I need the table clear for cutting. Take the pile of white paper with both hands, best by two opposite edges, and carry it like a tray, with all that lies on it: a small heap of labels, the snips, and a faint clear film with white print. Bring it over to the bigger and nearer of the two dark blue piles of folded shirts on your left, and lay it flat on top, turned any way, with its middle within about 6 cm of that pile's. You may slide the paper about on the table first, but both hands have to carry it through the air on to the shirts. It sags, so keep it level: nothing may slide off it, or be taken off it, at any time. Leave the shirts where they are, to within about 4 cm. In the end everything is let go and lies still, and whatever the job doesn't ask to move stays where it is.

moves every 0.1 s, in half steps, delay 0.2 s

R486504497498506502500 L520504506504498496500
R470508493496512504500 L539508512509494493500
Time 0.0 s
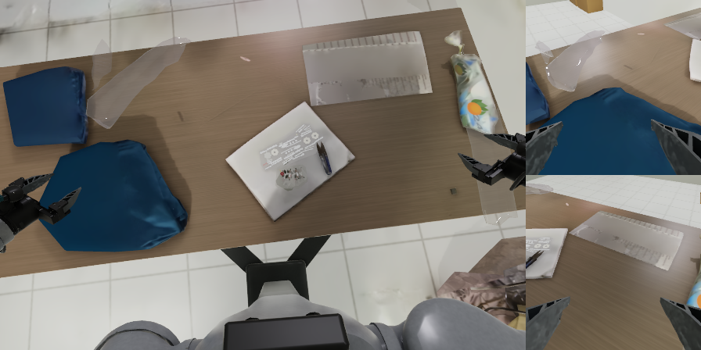C575 R619685321455558568583498556082e622603219 L371686298535560572590499457083e388622189

R455514488493514505493 L563512516509496491493
R451516486494514503493 L572514520509496491493
R451514486494512503500 L570512520509498491495
R451512486493512505493 L571512518509498489493
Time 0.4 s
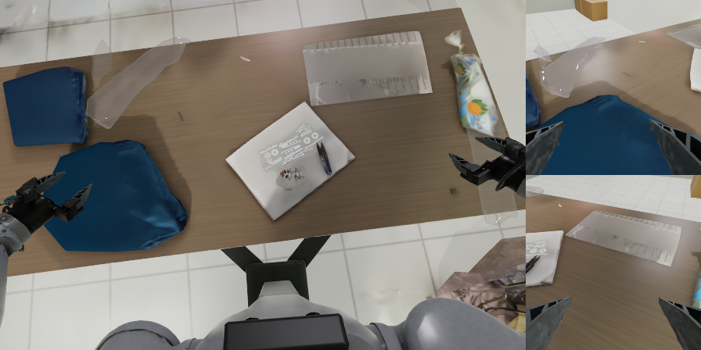C575 R614687320461559571588500548078e622601216 L379688301534554577592498461078e390624187

R449514485493514505494 L572512522509496489494
R445516485493514505500 L576512521509498491500
R463510489496506504500 L551506513507500495500
R463510489496506504494 L551506515507500493494
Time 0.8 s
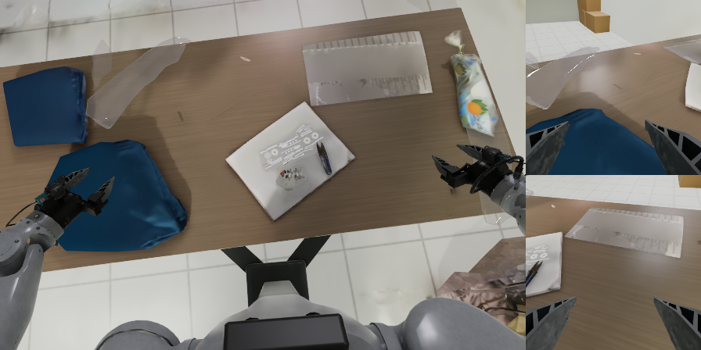C575 R604690318467561572592505539070e622599214 L392691305535547581593494464071e391627186

R459514488494514503494 L562508522509498491494
R443516485492514505500 L576514523509500489500
R463510489496506504500 L551506515507500493500
R463510491496506504494 L551506517503504492493
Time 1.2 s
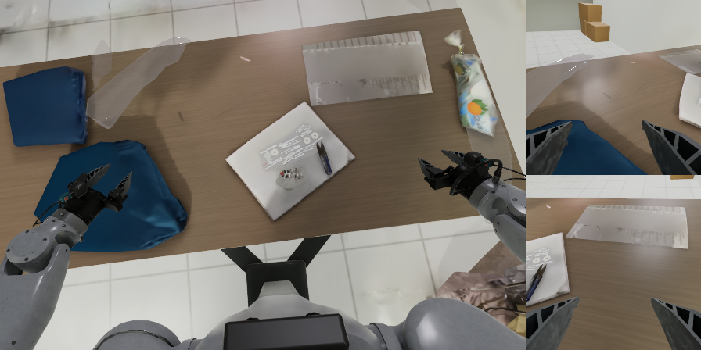C575 R596693316472563572595508530065e621599213 L403693309535541584593491465066e391629187

R457514490494512503494 L564508524503508492493
R439516487493512505500 L576510527501510492500
R459512490496506504500 L549502518501506494500
R457510490496506504493 L549502518498508498494
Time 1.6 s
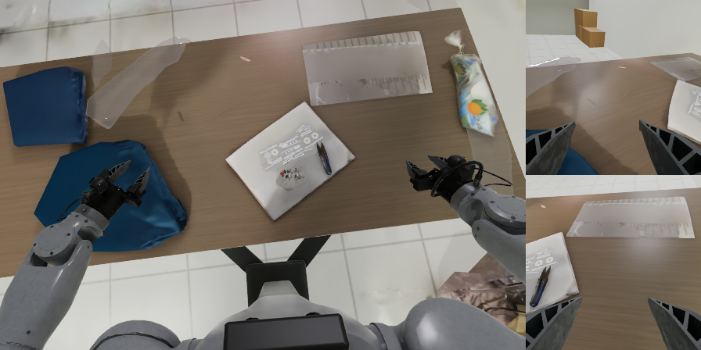C575 R589695314477565572597510522060e622599214 L414696312539537584592487463060e390632191

R455514490496514504493 L560510525494510501494
R437516486495512508500 L574510529494512501500
R457510490495506506500 L548500520498508500500
R459510492496506504494 L548500520496508500494
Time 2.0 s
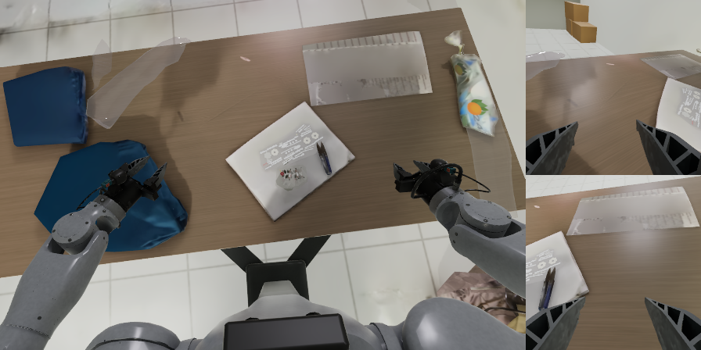C575 R581698313482567572598513513054e622601217 L424699316544540580590485458054e389634196

R453514490494512503494 L560508525492510503494
R437516486493512507500 L573506533494510501500
R457510492495506506500 L550498525498506500500
R457510492496506504494 L548498522498508500494
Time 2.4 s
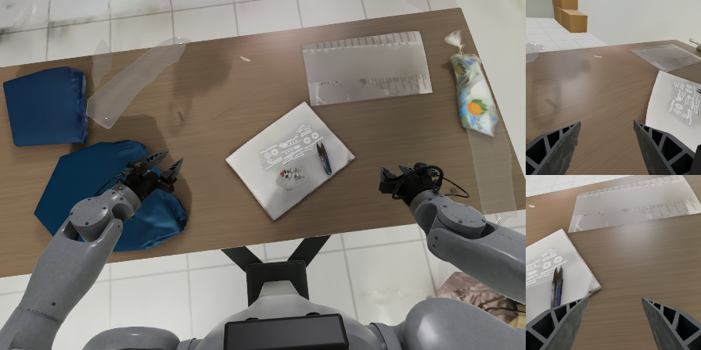C575 R573700311486569571599515504048e623605221 L434701320548546575587484454049e390639202

R453514490496512504494 L560506527494510503494
R435516486493510507500 L567508534492508501500
R455510490495506506500 L540504526
R455508492498506504494 L538506527496504502494
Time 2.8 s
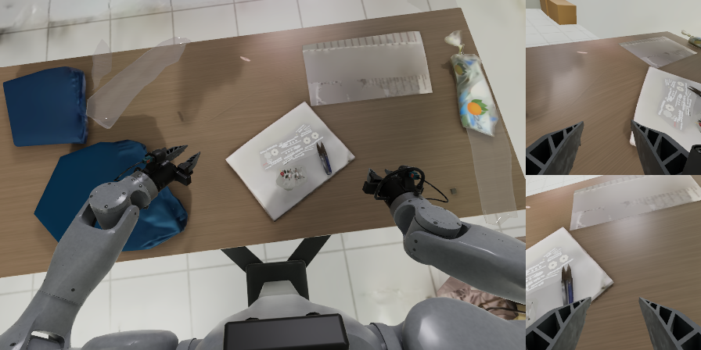C575 R566703309491571570598517496043e622610228 L446703325552550570585483449044e393647208

R453514488494512503494 L547516532492508505494
R435518484493510507500 L563510540492508503500
R455510492495504506500 L540504528496504500500
R455512490495506506494 L538506527496506500493
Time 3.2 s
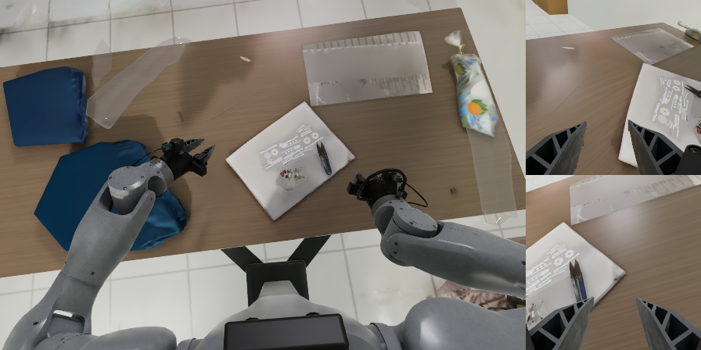C575 R558705308495573569597519487038e621616235 L456705330554554565583482446039e398653216

R453514490496512504494 L547516534492508505493
R437518486493512505500 L563512542492508503500
R455510492495506506500 L540504528494504501500
R456512494495506506500 L538510525494504501500
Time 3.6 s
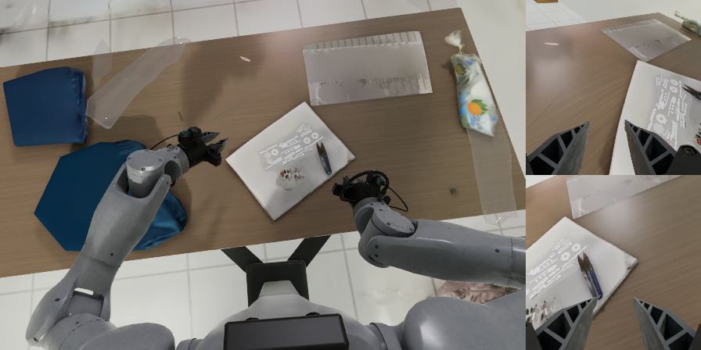C575 R550708306499575566595520478033e618623244 L465707336555559559580481443032e403658226

R457518492496512504500 L547518534492506503500
R441522489493512505500 L563518538490508503500
R459514492496506504500 L538510527494506501500
R461516492498506504500 L538514525494506501500
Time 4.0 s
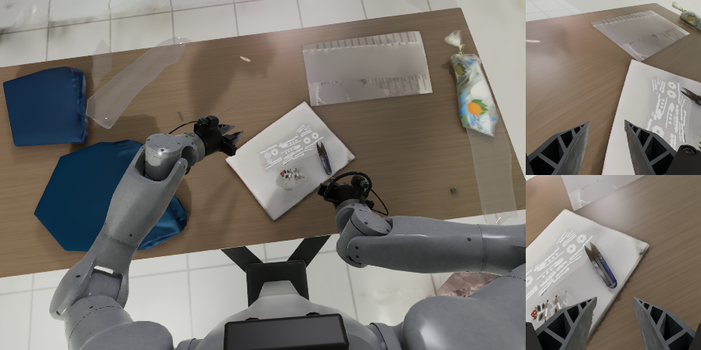C575 R542711304502577564593522470033e612631252 L475710342557563553578480441032e410661236

R461524492496512504500 L543526532492506505500
R447530489493512505500 L561524536490508503500
R463518493496508504500 L538516525494504501500
R468520493496506504500 L528518521494504503500
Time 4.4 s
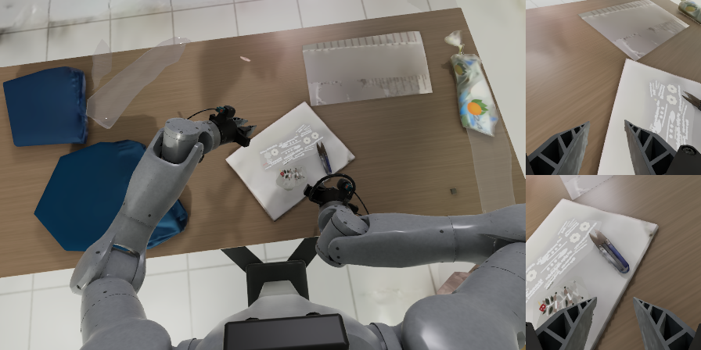C575 R534715302506579561590523462033e605638259 L484714348558567547575478438032e417662246

R474524496496510504500 L526526518492506503500
R474524494496510504500 L530522519494506503500
R478518496498508504500 L523520516496504504500
R482514496498506502500 L519516512496504502500
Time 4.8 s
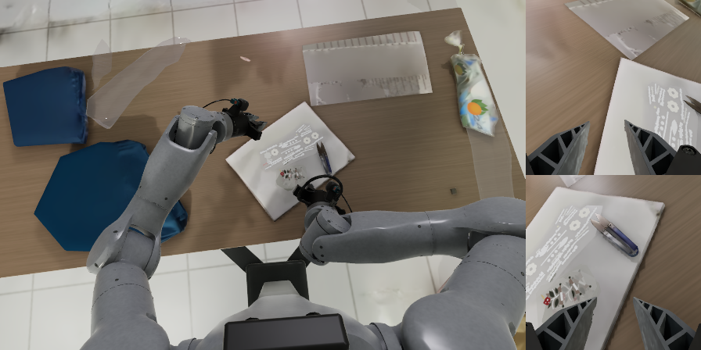C575 R529719301508581558586524456033e599644263 L491718352558570541573476436032e425661254

R488514497498506502500 L513516509496502502500
R490512499 L507516507496502502500
R494510497498504502500 L508514503e509488517
R494508497 L504512504498502502500
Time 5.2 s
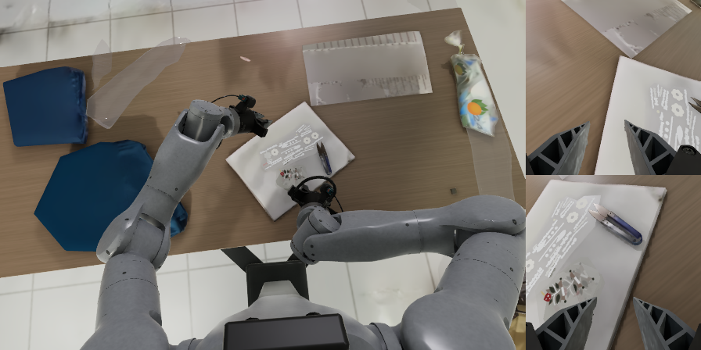C575 R526722301509582557584524452033e595647264 L495721354558572537572475435032e429659259

R494508499498504502500 L500512504
R494508499 L502510504496500502500
R494508499498504500500 L506510503
R496506498 L504508504498502502500
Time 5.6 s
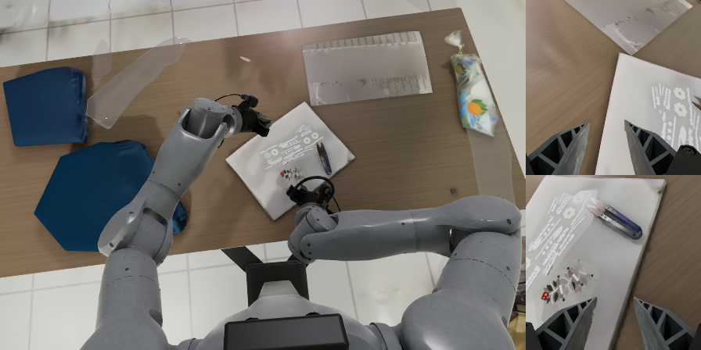C575 R525724301510583555583524449033e594649264 L496723355558573535571475435032e431657262

R496502500e499510492 L500506502
R498502500e503508490
R500504498
hold
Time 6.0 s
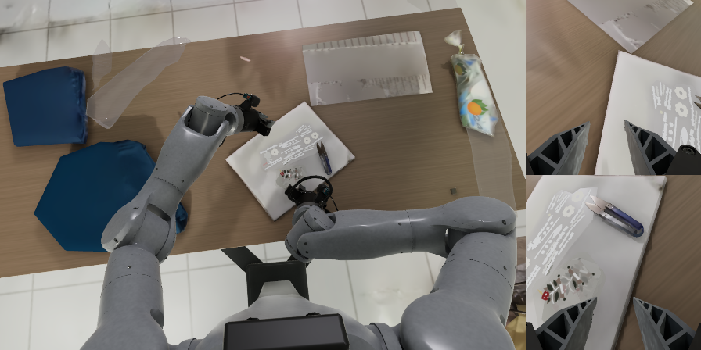C575 R524724301511583555582524448033e593650264 L497724355558574534571474434032e432657263

hold
hold
hold
hold
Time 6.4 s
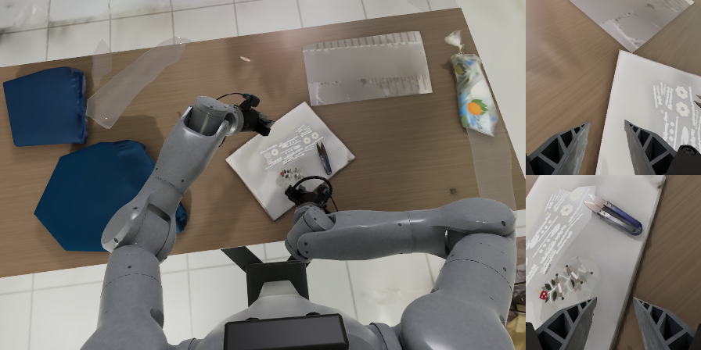C575 R525725300511583554582524448033e593650263 L496725355558574534571474434032e432657263

R498504498 L500504498
R498508498 L500508498
R498510496 L498512496
R498508496 L498512496
R498508496 L498512496
R498510496 L498512496
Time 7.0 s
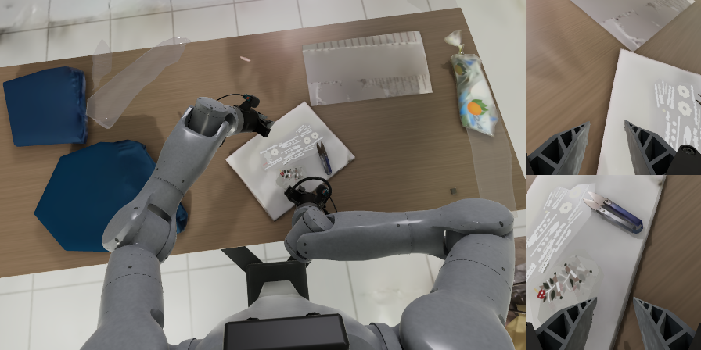C575 R524726300511583555582524448033e592651263 L496726355558574534571474434032e433657263

R498512496500502502500e497514486 L499512494
R498510496e499514486 L498510496
R499510494 L498512496
R496510496 L498512496
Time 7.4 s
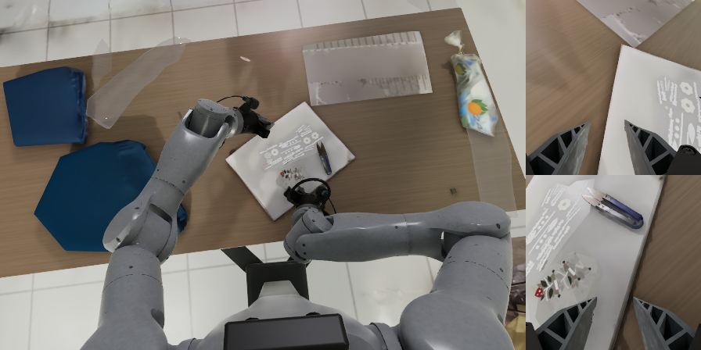C575 R524728300510583555581524447033e592652262 L496727355558574534571474434032e433657263

R496510498 L499514494
R498508496 L500510496
R500510496 L500512496
R500512498e497514486 L500512498
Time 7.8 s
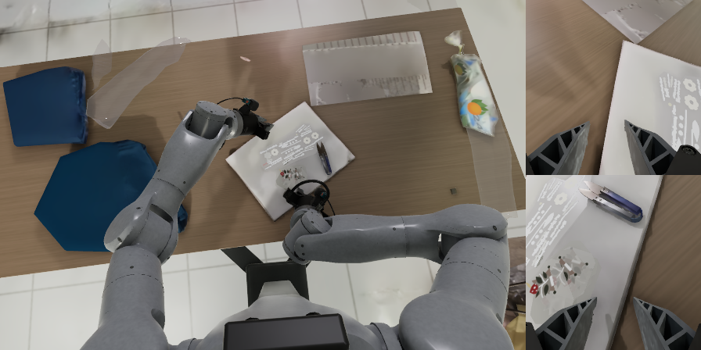C575 R523729299510583555581524447033e591654261 L496729354558574534571474434032e433657263

R500508498e497514486 L500510498
R500508496 L500508498
R500510498 L500510498
R500500500 L500500500
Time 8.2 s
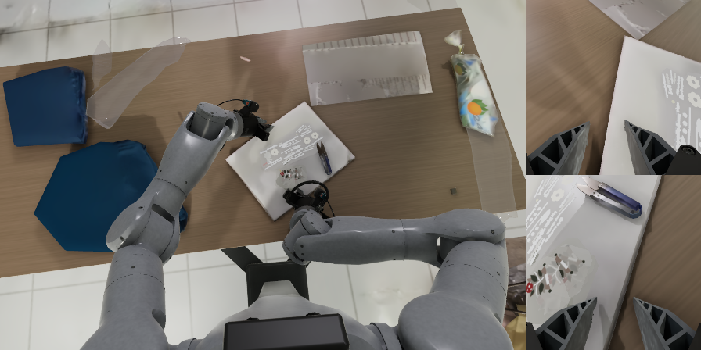C575 R523731299510583555581525447033e591655259 L496731354558574534571474434032e434657263

R500500500500500500500 L500500500
hold
hold
R500504498500500500468 L498504500500500500468
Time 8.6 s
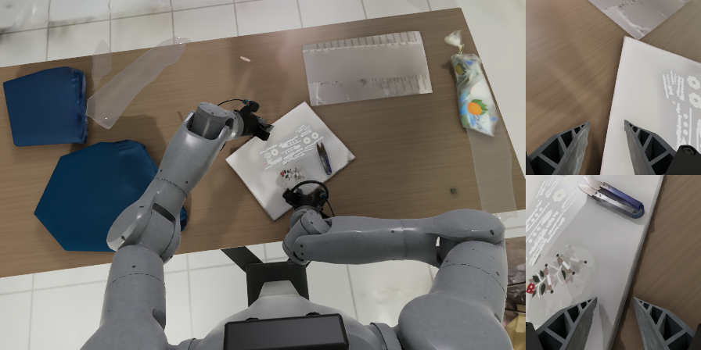C575 R523731300510583555581525448032e591656259 L496731354558574534571474434032e435657263

R500506498500500500468 L498508500500500500468
R500504498500500500483 L500506500500500500483
R500504498498500500486 L496506502502500500490
R500504498498500500486 L496506500502500500490
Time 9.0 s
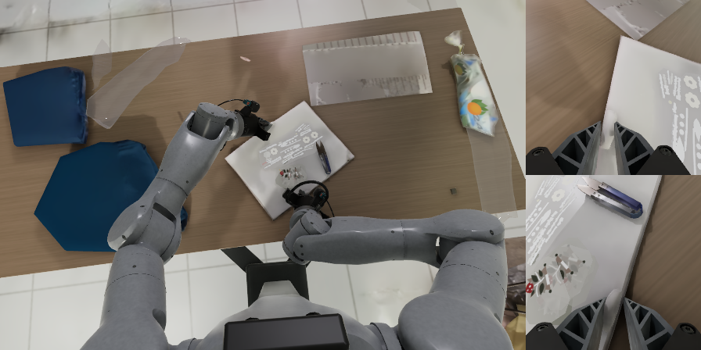C575 R523731300510583556581526448015e591656259 L496731354559573534570474434012e435657264

R500504496498500500486 L496506500500498502490
R500504496 L496506500
R500504496 L496506498
R500504496 L496506498
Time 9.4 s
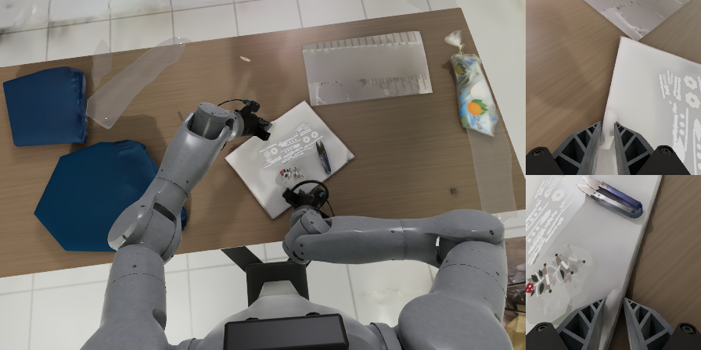C575 R523731300510583556581526447015e591656259 L496731354559573534570474434012e435657264

R500504496 L496506500
R500504496 L496506500
R498492502493498493490 L499494494504498504490
R495480508487498489490 L501482488507498507490
R495472514483494486490 L501472484511494507490
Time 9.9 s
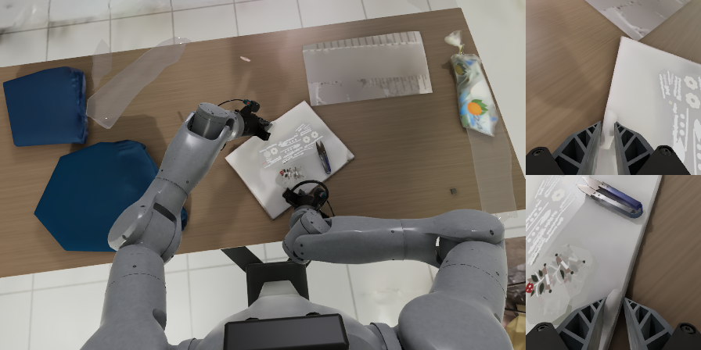C575 R523731300511583555581524447015e591655260 L496731354558574535571475434012e434658263

R494466522483488486490 L503466484513492507490
R500462524489486491490 L506462482510490503490
R502458524495484493490e507458533 L506458482506488501490
R506456523500484498490e520452528 L508454481502486496490
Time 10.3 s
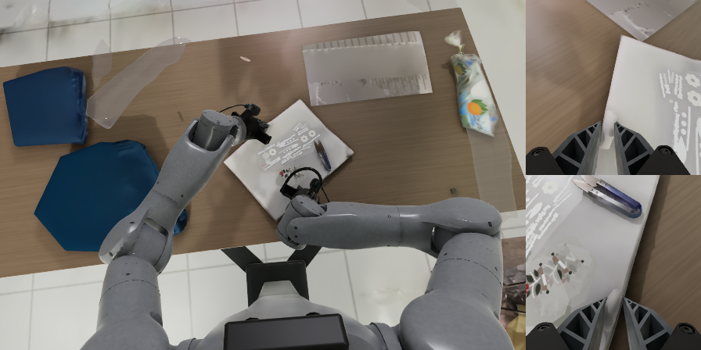C575 R524727301517589543586508450014e589653265 L494727353549575544577486438011e429661256

R508452525504482500490 L508452483501486494490
R504468518504490502490 L515468485501494494490
R497484512504496502490 L521484490501502494490
R493490509 L519492490501504494490
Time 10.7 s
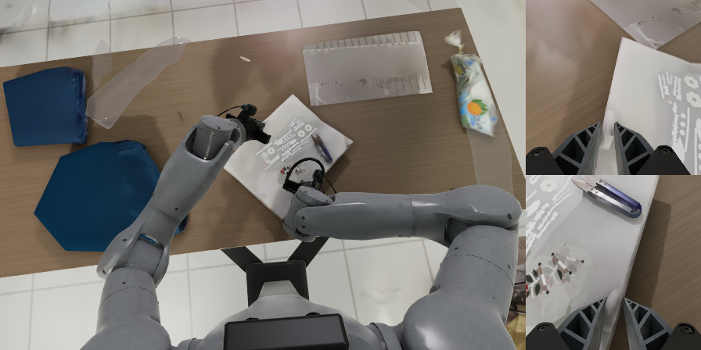C575 R526721303515589542591504459014e592646268 L491721351542575551584488447012e427665250

R493490509 L519492492501504494490
R493492509 L519494492498504496490
R493492509 L519494492498504496490
R493492509 L521494492498504496490
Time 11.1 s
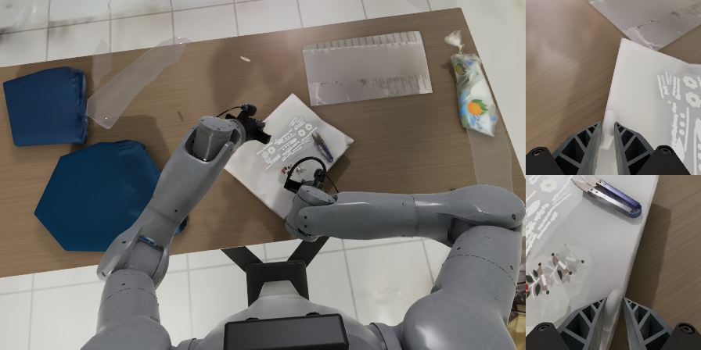C575 R526720303515589542591504460014e593645268 L491720351542575551584488447012e427665249

R493492509 L521494492498504496490
R493492509 L521494492499504494490
R493492509 L519494490501504494490
R491492509 L519496490498504496490
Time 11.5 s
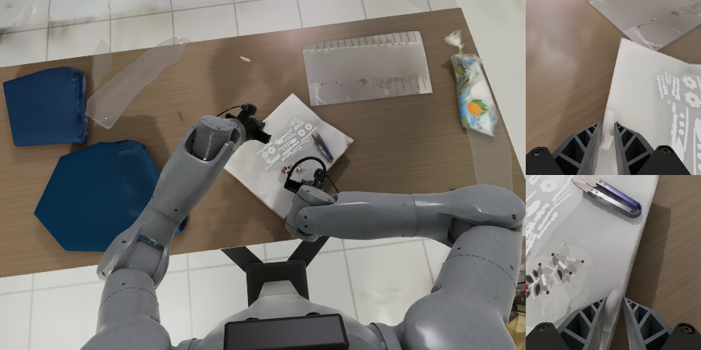C575 R526720303515589542591504460014e593645268 L491720351542575551584488447012e427665250

R491492509 L519496490
R491492509 L519494492
R491492509 L521494492500504496490
R491492509 L521494492501504494490
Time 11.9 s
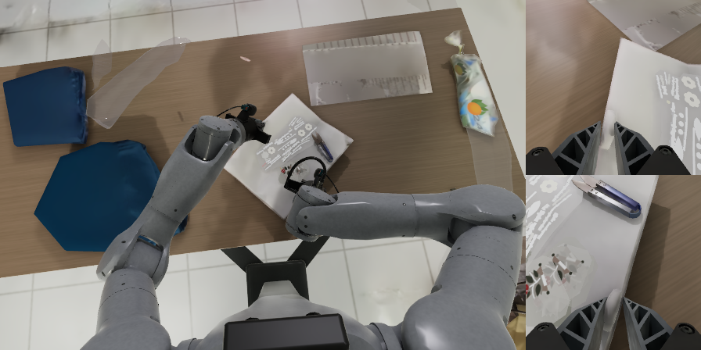C575 R526720303515589542591504460014e593645268 L491720351542575551584488447012e427665250

R483486513504496502490 L505488488501500494490
R473480514504492504490 L489482487498496496490
R460470517504486504490 L469472483498490496490
R452464520506482505490e483472533 L457466482501486494490
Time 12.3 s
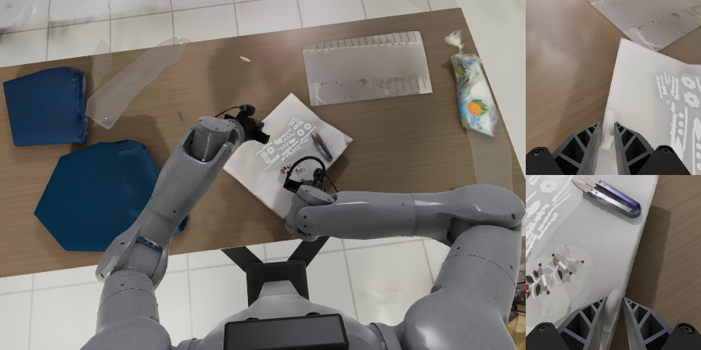C575 R525719303515589542592503461014e592645269 L489719350542575552585488448012e426665248

R461472515506486505490e485470535 L473474486501492494490
R458470516506486505490 L473476486501492494490e466490481
R451470514504484504490 L460472480498490496490e458488474
R443468513503482506490 L448470477500488498490
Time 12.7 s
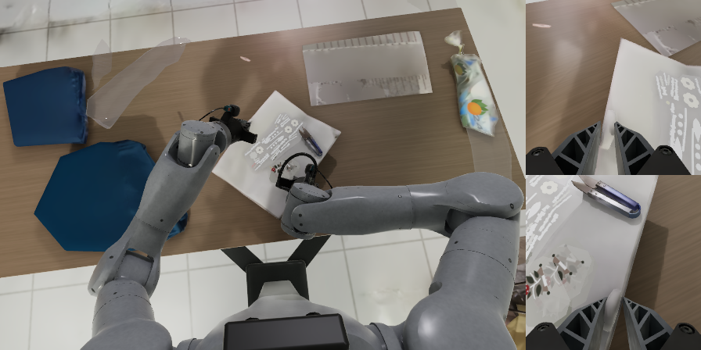C575 R520715305510589544595504470014e589641274 L479715349537575555589487457012e422666243

R457474512503486506490e481470528 L467476483500492496490
R459478508504486504490e479466530 L472482481501492494490
R455474512506484503490 L464478481501490494490e462484473
R449476510504482504490 L456478478500490496490e454476472
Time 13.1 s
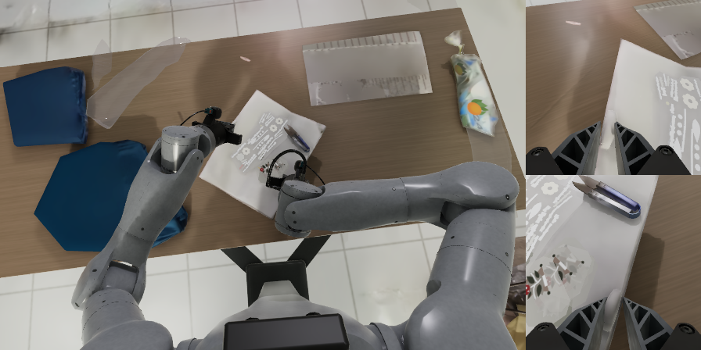C575 R512712306504589545597506479014e586638277 L468711346532575558593486466012e415665237

R447478509503484506490 L456478478502490498490
R447480507503484506490e471470528 L456480478502490496490
R447482505502484504490e467464531 L456484476500490496490
R449480510504482502490 L454482478500488496490e461472468
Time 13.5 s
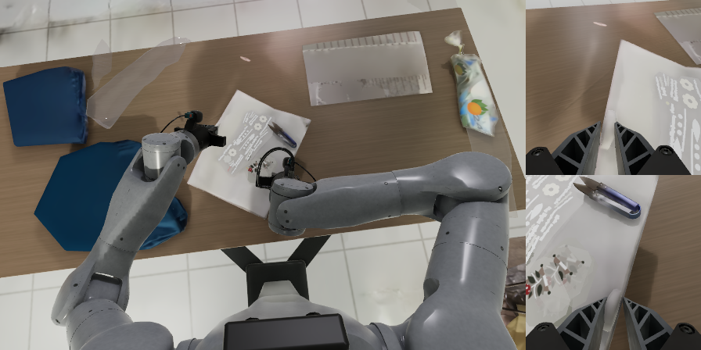C575 R504709307498589546599508489014e582636281 L456708342527575561596486475012e408662231

R447482505504482504490 L454482476502488496490e456464470
R448486501502484504490 L454486474502490498490
R448488499502484504490e468478519 L454488472500490498490
R446488501502484504490e466472521 L454488474500488498490
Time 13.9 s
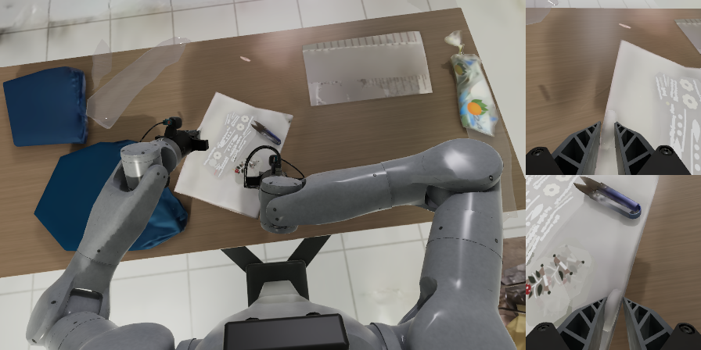C575 R496707308493588546600509499014e577631285 L444706338522574563598484485012e402657225

R447486503504484504490 L454486476502488496490e469464467
R448488501504484504490 L454488474502488496490e467458467
R448492497502484504490 L454492472500490498490
R448492497502484504490 L454492472500490498490
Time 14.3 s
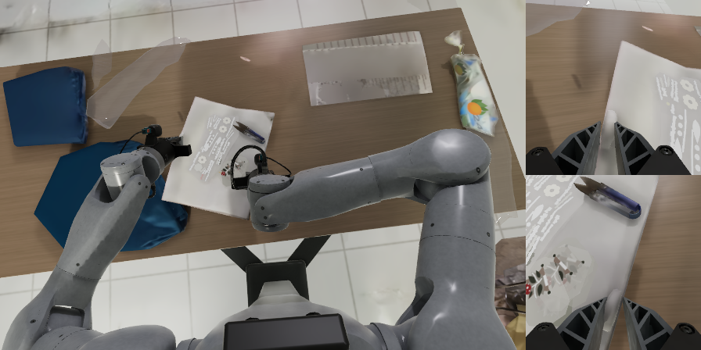C575 R487705308487588546599510509014e571628288 L432705333516574565598483496012e397652217

R448492497500484504490e467484511 L454490472502490498490
R442494497500484502490e461484513 L451492470502488500490
R438494498502482502490 L447492467502486500490
R436496496502482502490 L445494467500486500490
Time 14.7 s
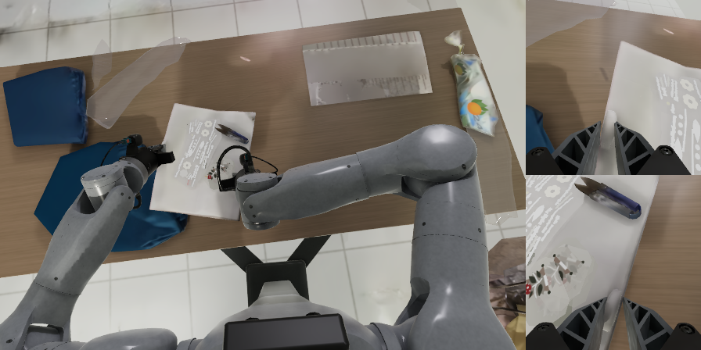C575 R477705308480588544597512519014e565627290 L421705327510574566598483505012e392645211

R452496496500486502490 L464494477500492498490
R450494496500486502490 L464494477502492498490
R442496495500484502490 L454494470502488498490
R434496492500482502490 L447494465500486500490
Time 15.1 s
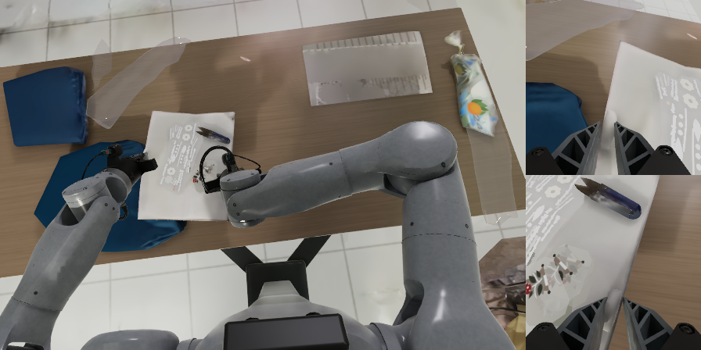C575 R468705308476587542595512529014e558627291 L409705321503574567597483515012e389638204

R452496494500488502490 L468494477500492500490
R450496494500488502490 L466494479502492500490
R440496495500484500490 L454492474502488498490
R432494492500482500490 L447494467502486498490
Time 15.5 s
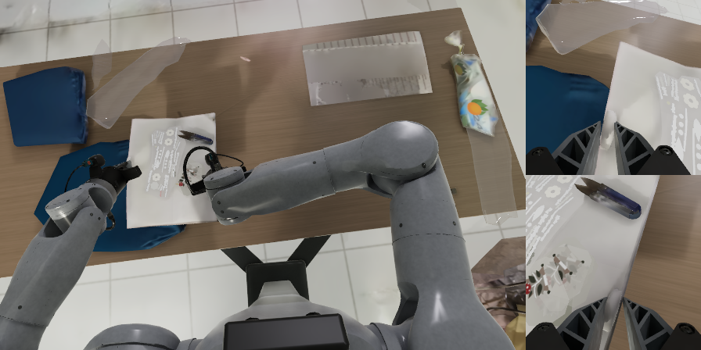C575 R458705308472587540592512538014e551627291 L398705315497574567596483524012e389633198

R451494492500488502490 L468496479502490498490
R449494491500488504490 L464498479500490498490
R434496492500486504490 L450498471500488498490
R424496491500484502490 L443500467502486498490
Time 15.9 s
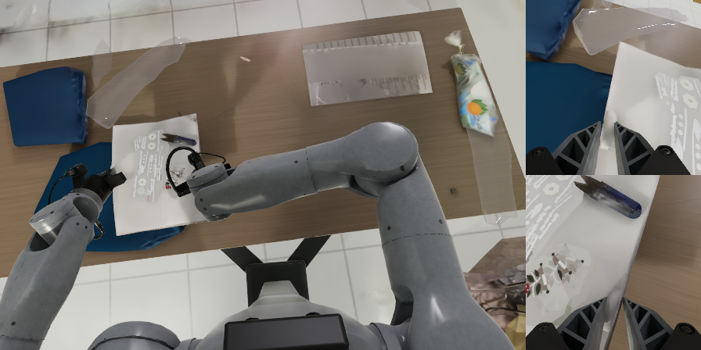C575 R448705308469588537588512547014e543627291 L388704310490574567593483532012e391634192

R449496491500488502490 L466500479502490498490
R449496491500488502490 L466500479500490498490
R435500490498484502490 L452502474500488498490
R423500487500484502490 L443504469502486498490
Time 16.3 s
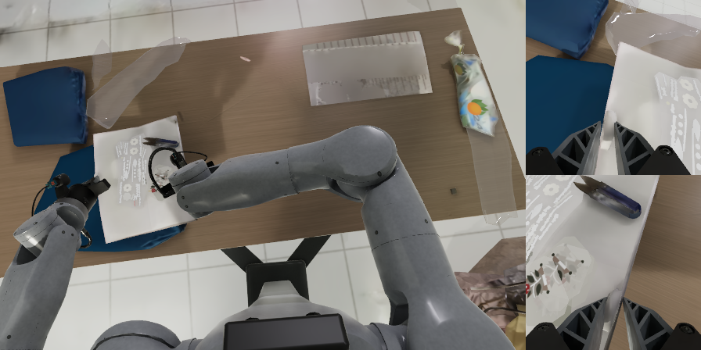C575 R438705307466588534583512554014e535627290 L378704304484574566590483540012e393635187

R449498487500490502490 L468502481502492498490
R449504485500490502490 L468506481500492498490
R435510488498486502490 L454508476502490498490
R429510484498484502490 L448510471502488498490
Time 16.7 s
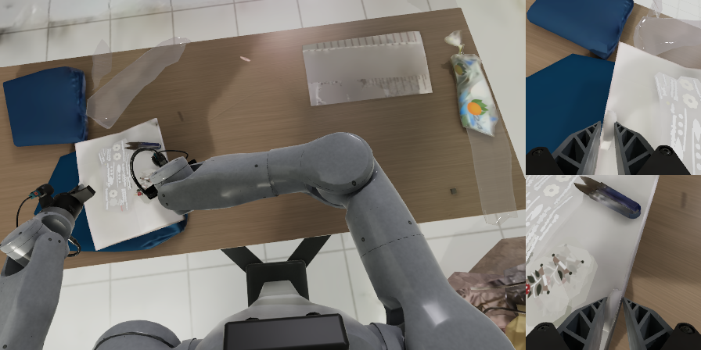C575 R427706307463588531579512561014e526627287 L368705299479574564586483548012e395636184

R435516484500486502490 L454516476502488498490
R443520485500488502490e451524464 L462520481502492498490
R455518484500492502490e463526467 L473518488500494498490e496496504
R467520485496496502490 L482518494
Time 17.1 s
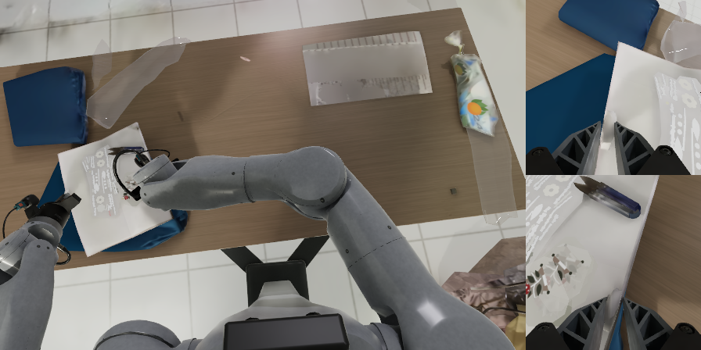C575 R415709307460587528572512568014e516629281 L357709293474574562582483555012e396637182

R475522486496494502490 L490520497502498500490
R483514488 L496514500
R491512489497498506490 L502512504502500496490
R493514489495498508490 L503512506505500494490
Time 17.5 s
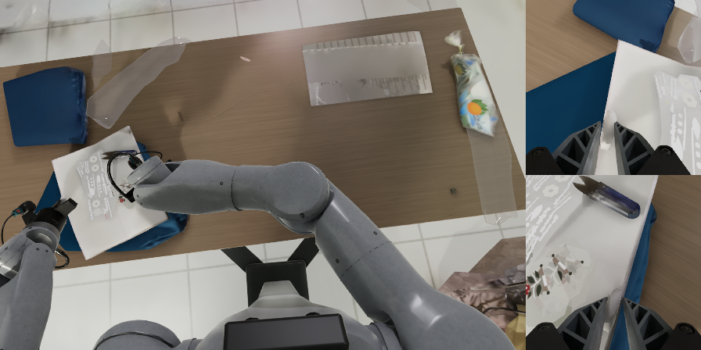C575 R411714306459587526570512570014e511633277 L353713291472574561580483558012e396637183

R497514490493498507490 L505512507505500494490
R497510490495498506490e512522499 L505506507
R497508490495498506490e514524497 L505504507503502494490
R497512486493500507490 L504506504505502494490
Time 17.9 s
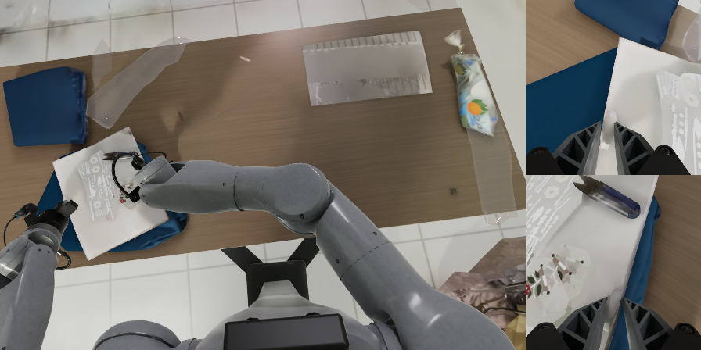C575 R410716307456586525569516570014e512634276 L352716290473574562579481558011e396638183

R497510488493500507490 L504506504
R497510490495498508490 L504508504502500496490
R497506492495498506490 L504504504
R497504490 L503500506
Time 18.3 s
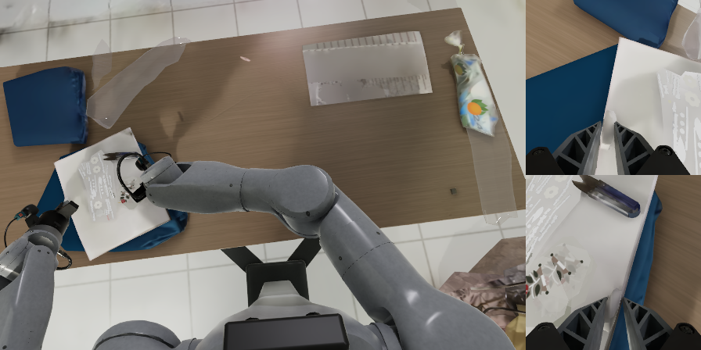C575 R411718306452585523569520570013e514638276 L352718290475574563579478557011e396638184

R497500490 L503498506
R497500490 L503496506
R497500490 L504496504
R497500490 L504496504
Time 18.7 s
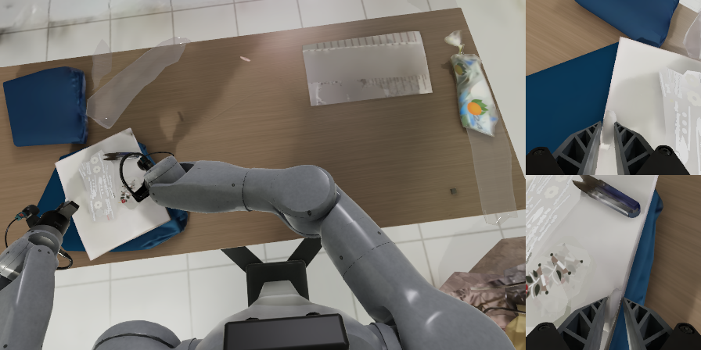C575 R411719306451584522569522569013e515638277 L352719290475574563578477558011e396638184

R495500490 L502496504
R495500492 L502496504
R497500492 L502496504
R497498492 L502496504
R495498492 L502496504
R495498493 L502496504
R495498493 L502496504
R497498494500498502518 L502496504502502498520
R497498494500498502517 L500496504502502498520
R500498498500500500513 L498496500500500500514
R509498511 L492498495
R509478511 L492480495
R513462515 L493464493
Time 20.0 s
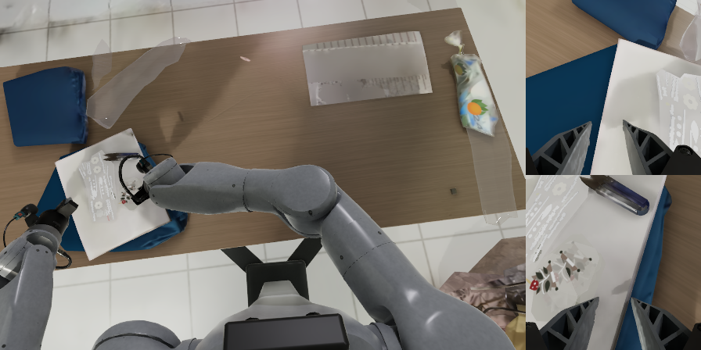C575 R410719304450584520568523570029e515638277 L352718291476573564579476557029e396638184

R520438522 L488436495
R528422525e545480534 L485422491
R528422527e546482530 L481424490
R526432524 L481434488
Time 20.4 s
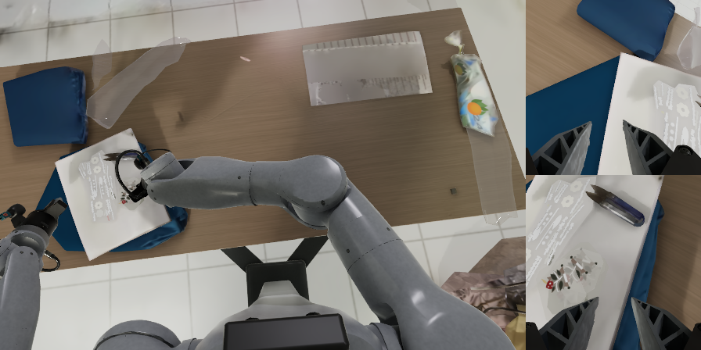C575 R412710305451585520568523570029e519635281 L349709289476574563578476557029e396636182

R518462520 L491464493
R511486517 L500488500
R507500511 L506500499
R505500508 L506500501
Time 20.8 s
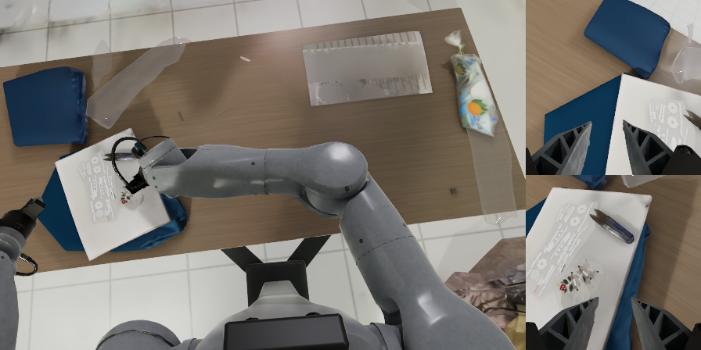C575 R415699307450584520568523570029e525632285 L346698288476573563578476558029e396633179

R505500508 L506500501
R505500508 L504500500
R503500506
R502500504
hold
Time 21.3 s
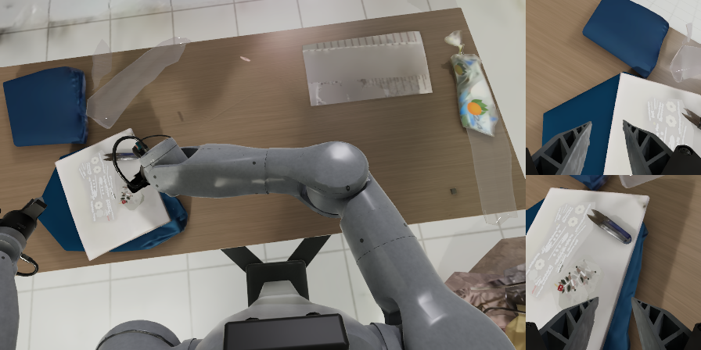C575 R416699308450584521568523570029e525632285 L346698288476574563578476557029e396633179

hold
hold
hold
hold
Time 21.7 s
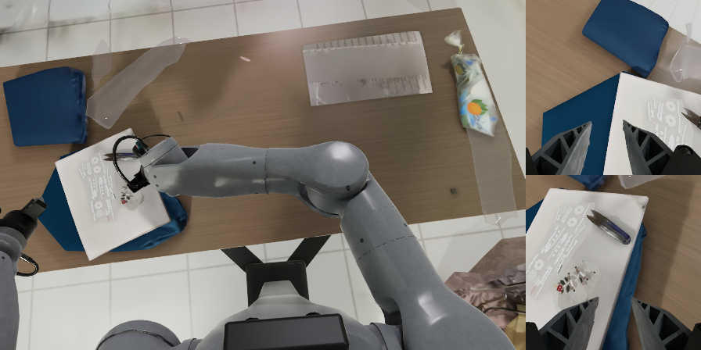C575 R416699308450584521568523570029e525632285 L347698288476574563579476557029e397633179

hold
hold
hold
hold
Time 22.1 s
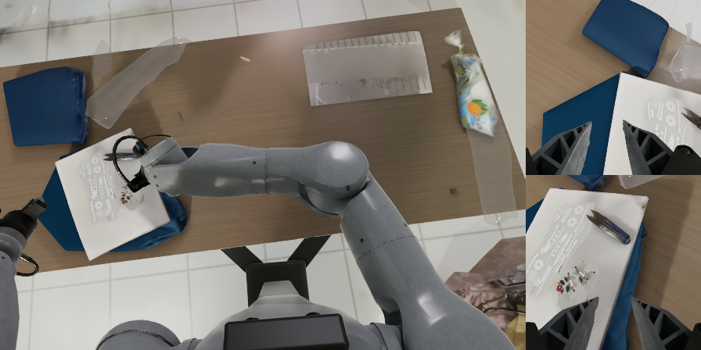C575 R416699308450584521568523570029e525632285 L346698288476574563579476557029e397633179

hold
hold
hold
hold
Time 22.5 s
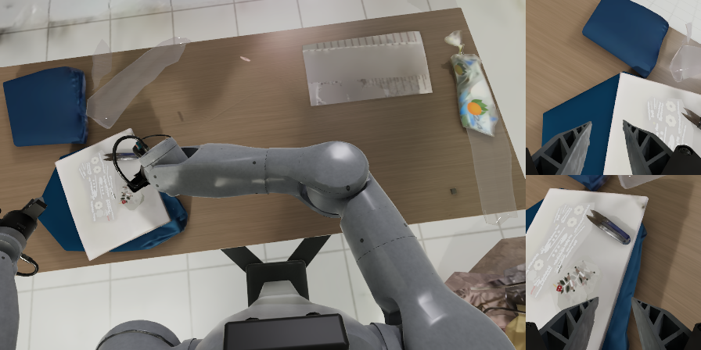C575 R416699308450584521568523570029e525632285 L346698288476574563579476557029e397633179

done
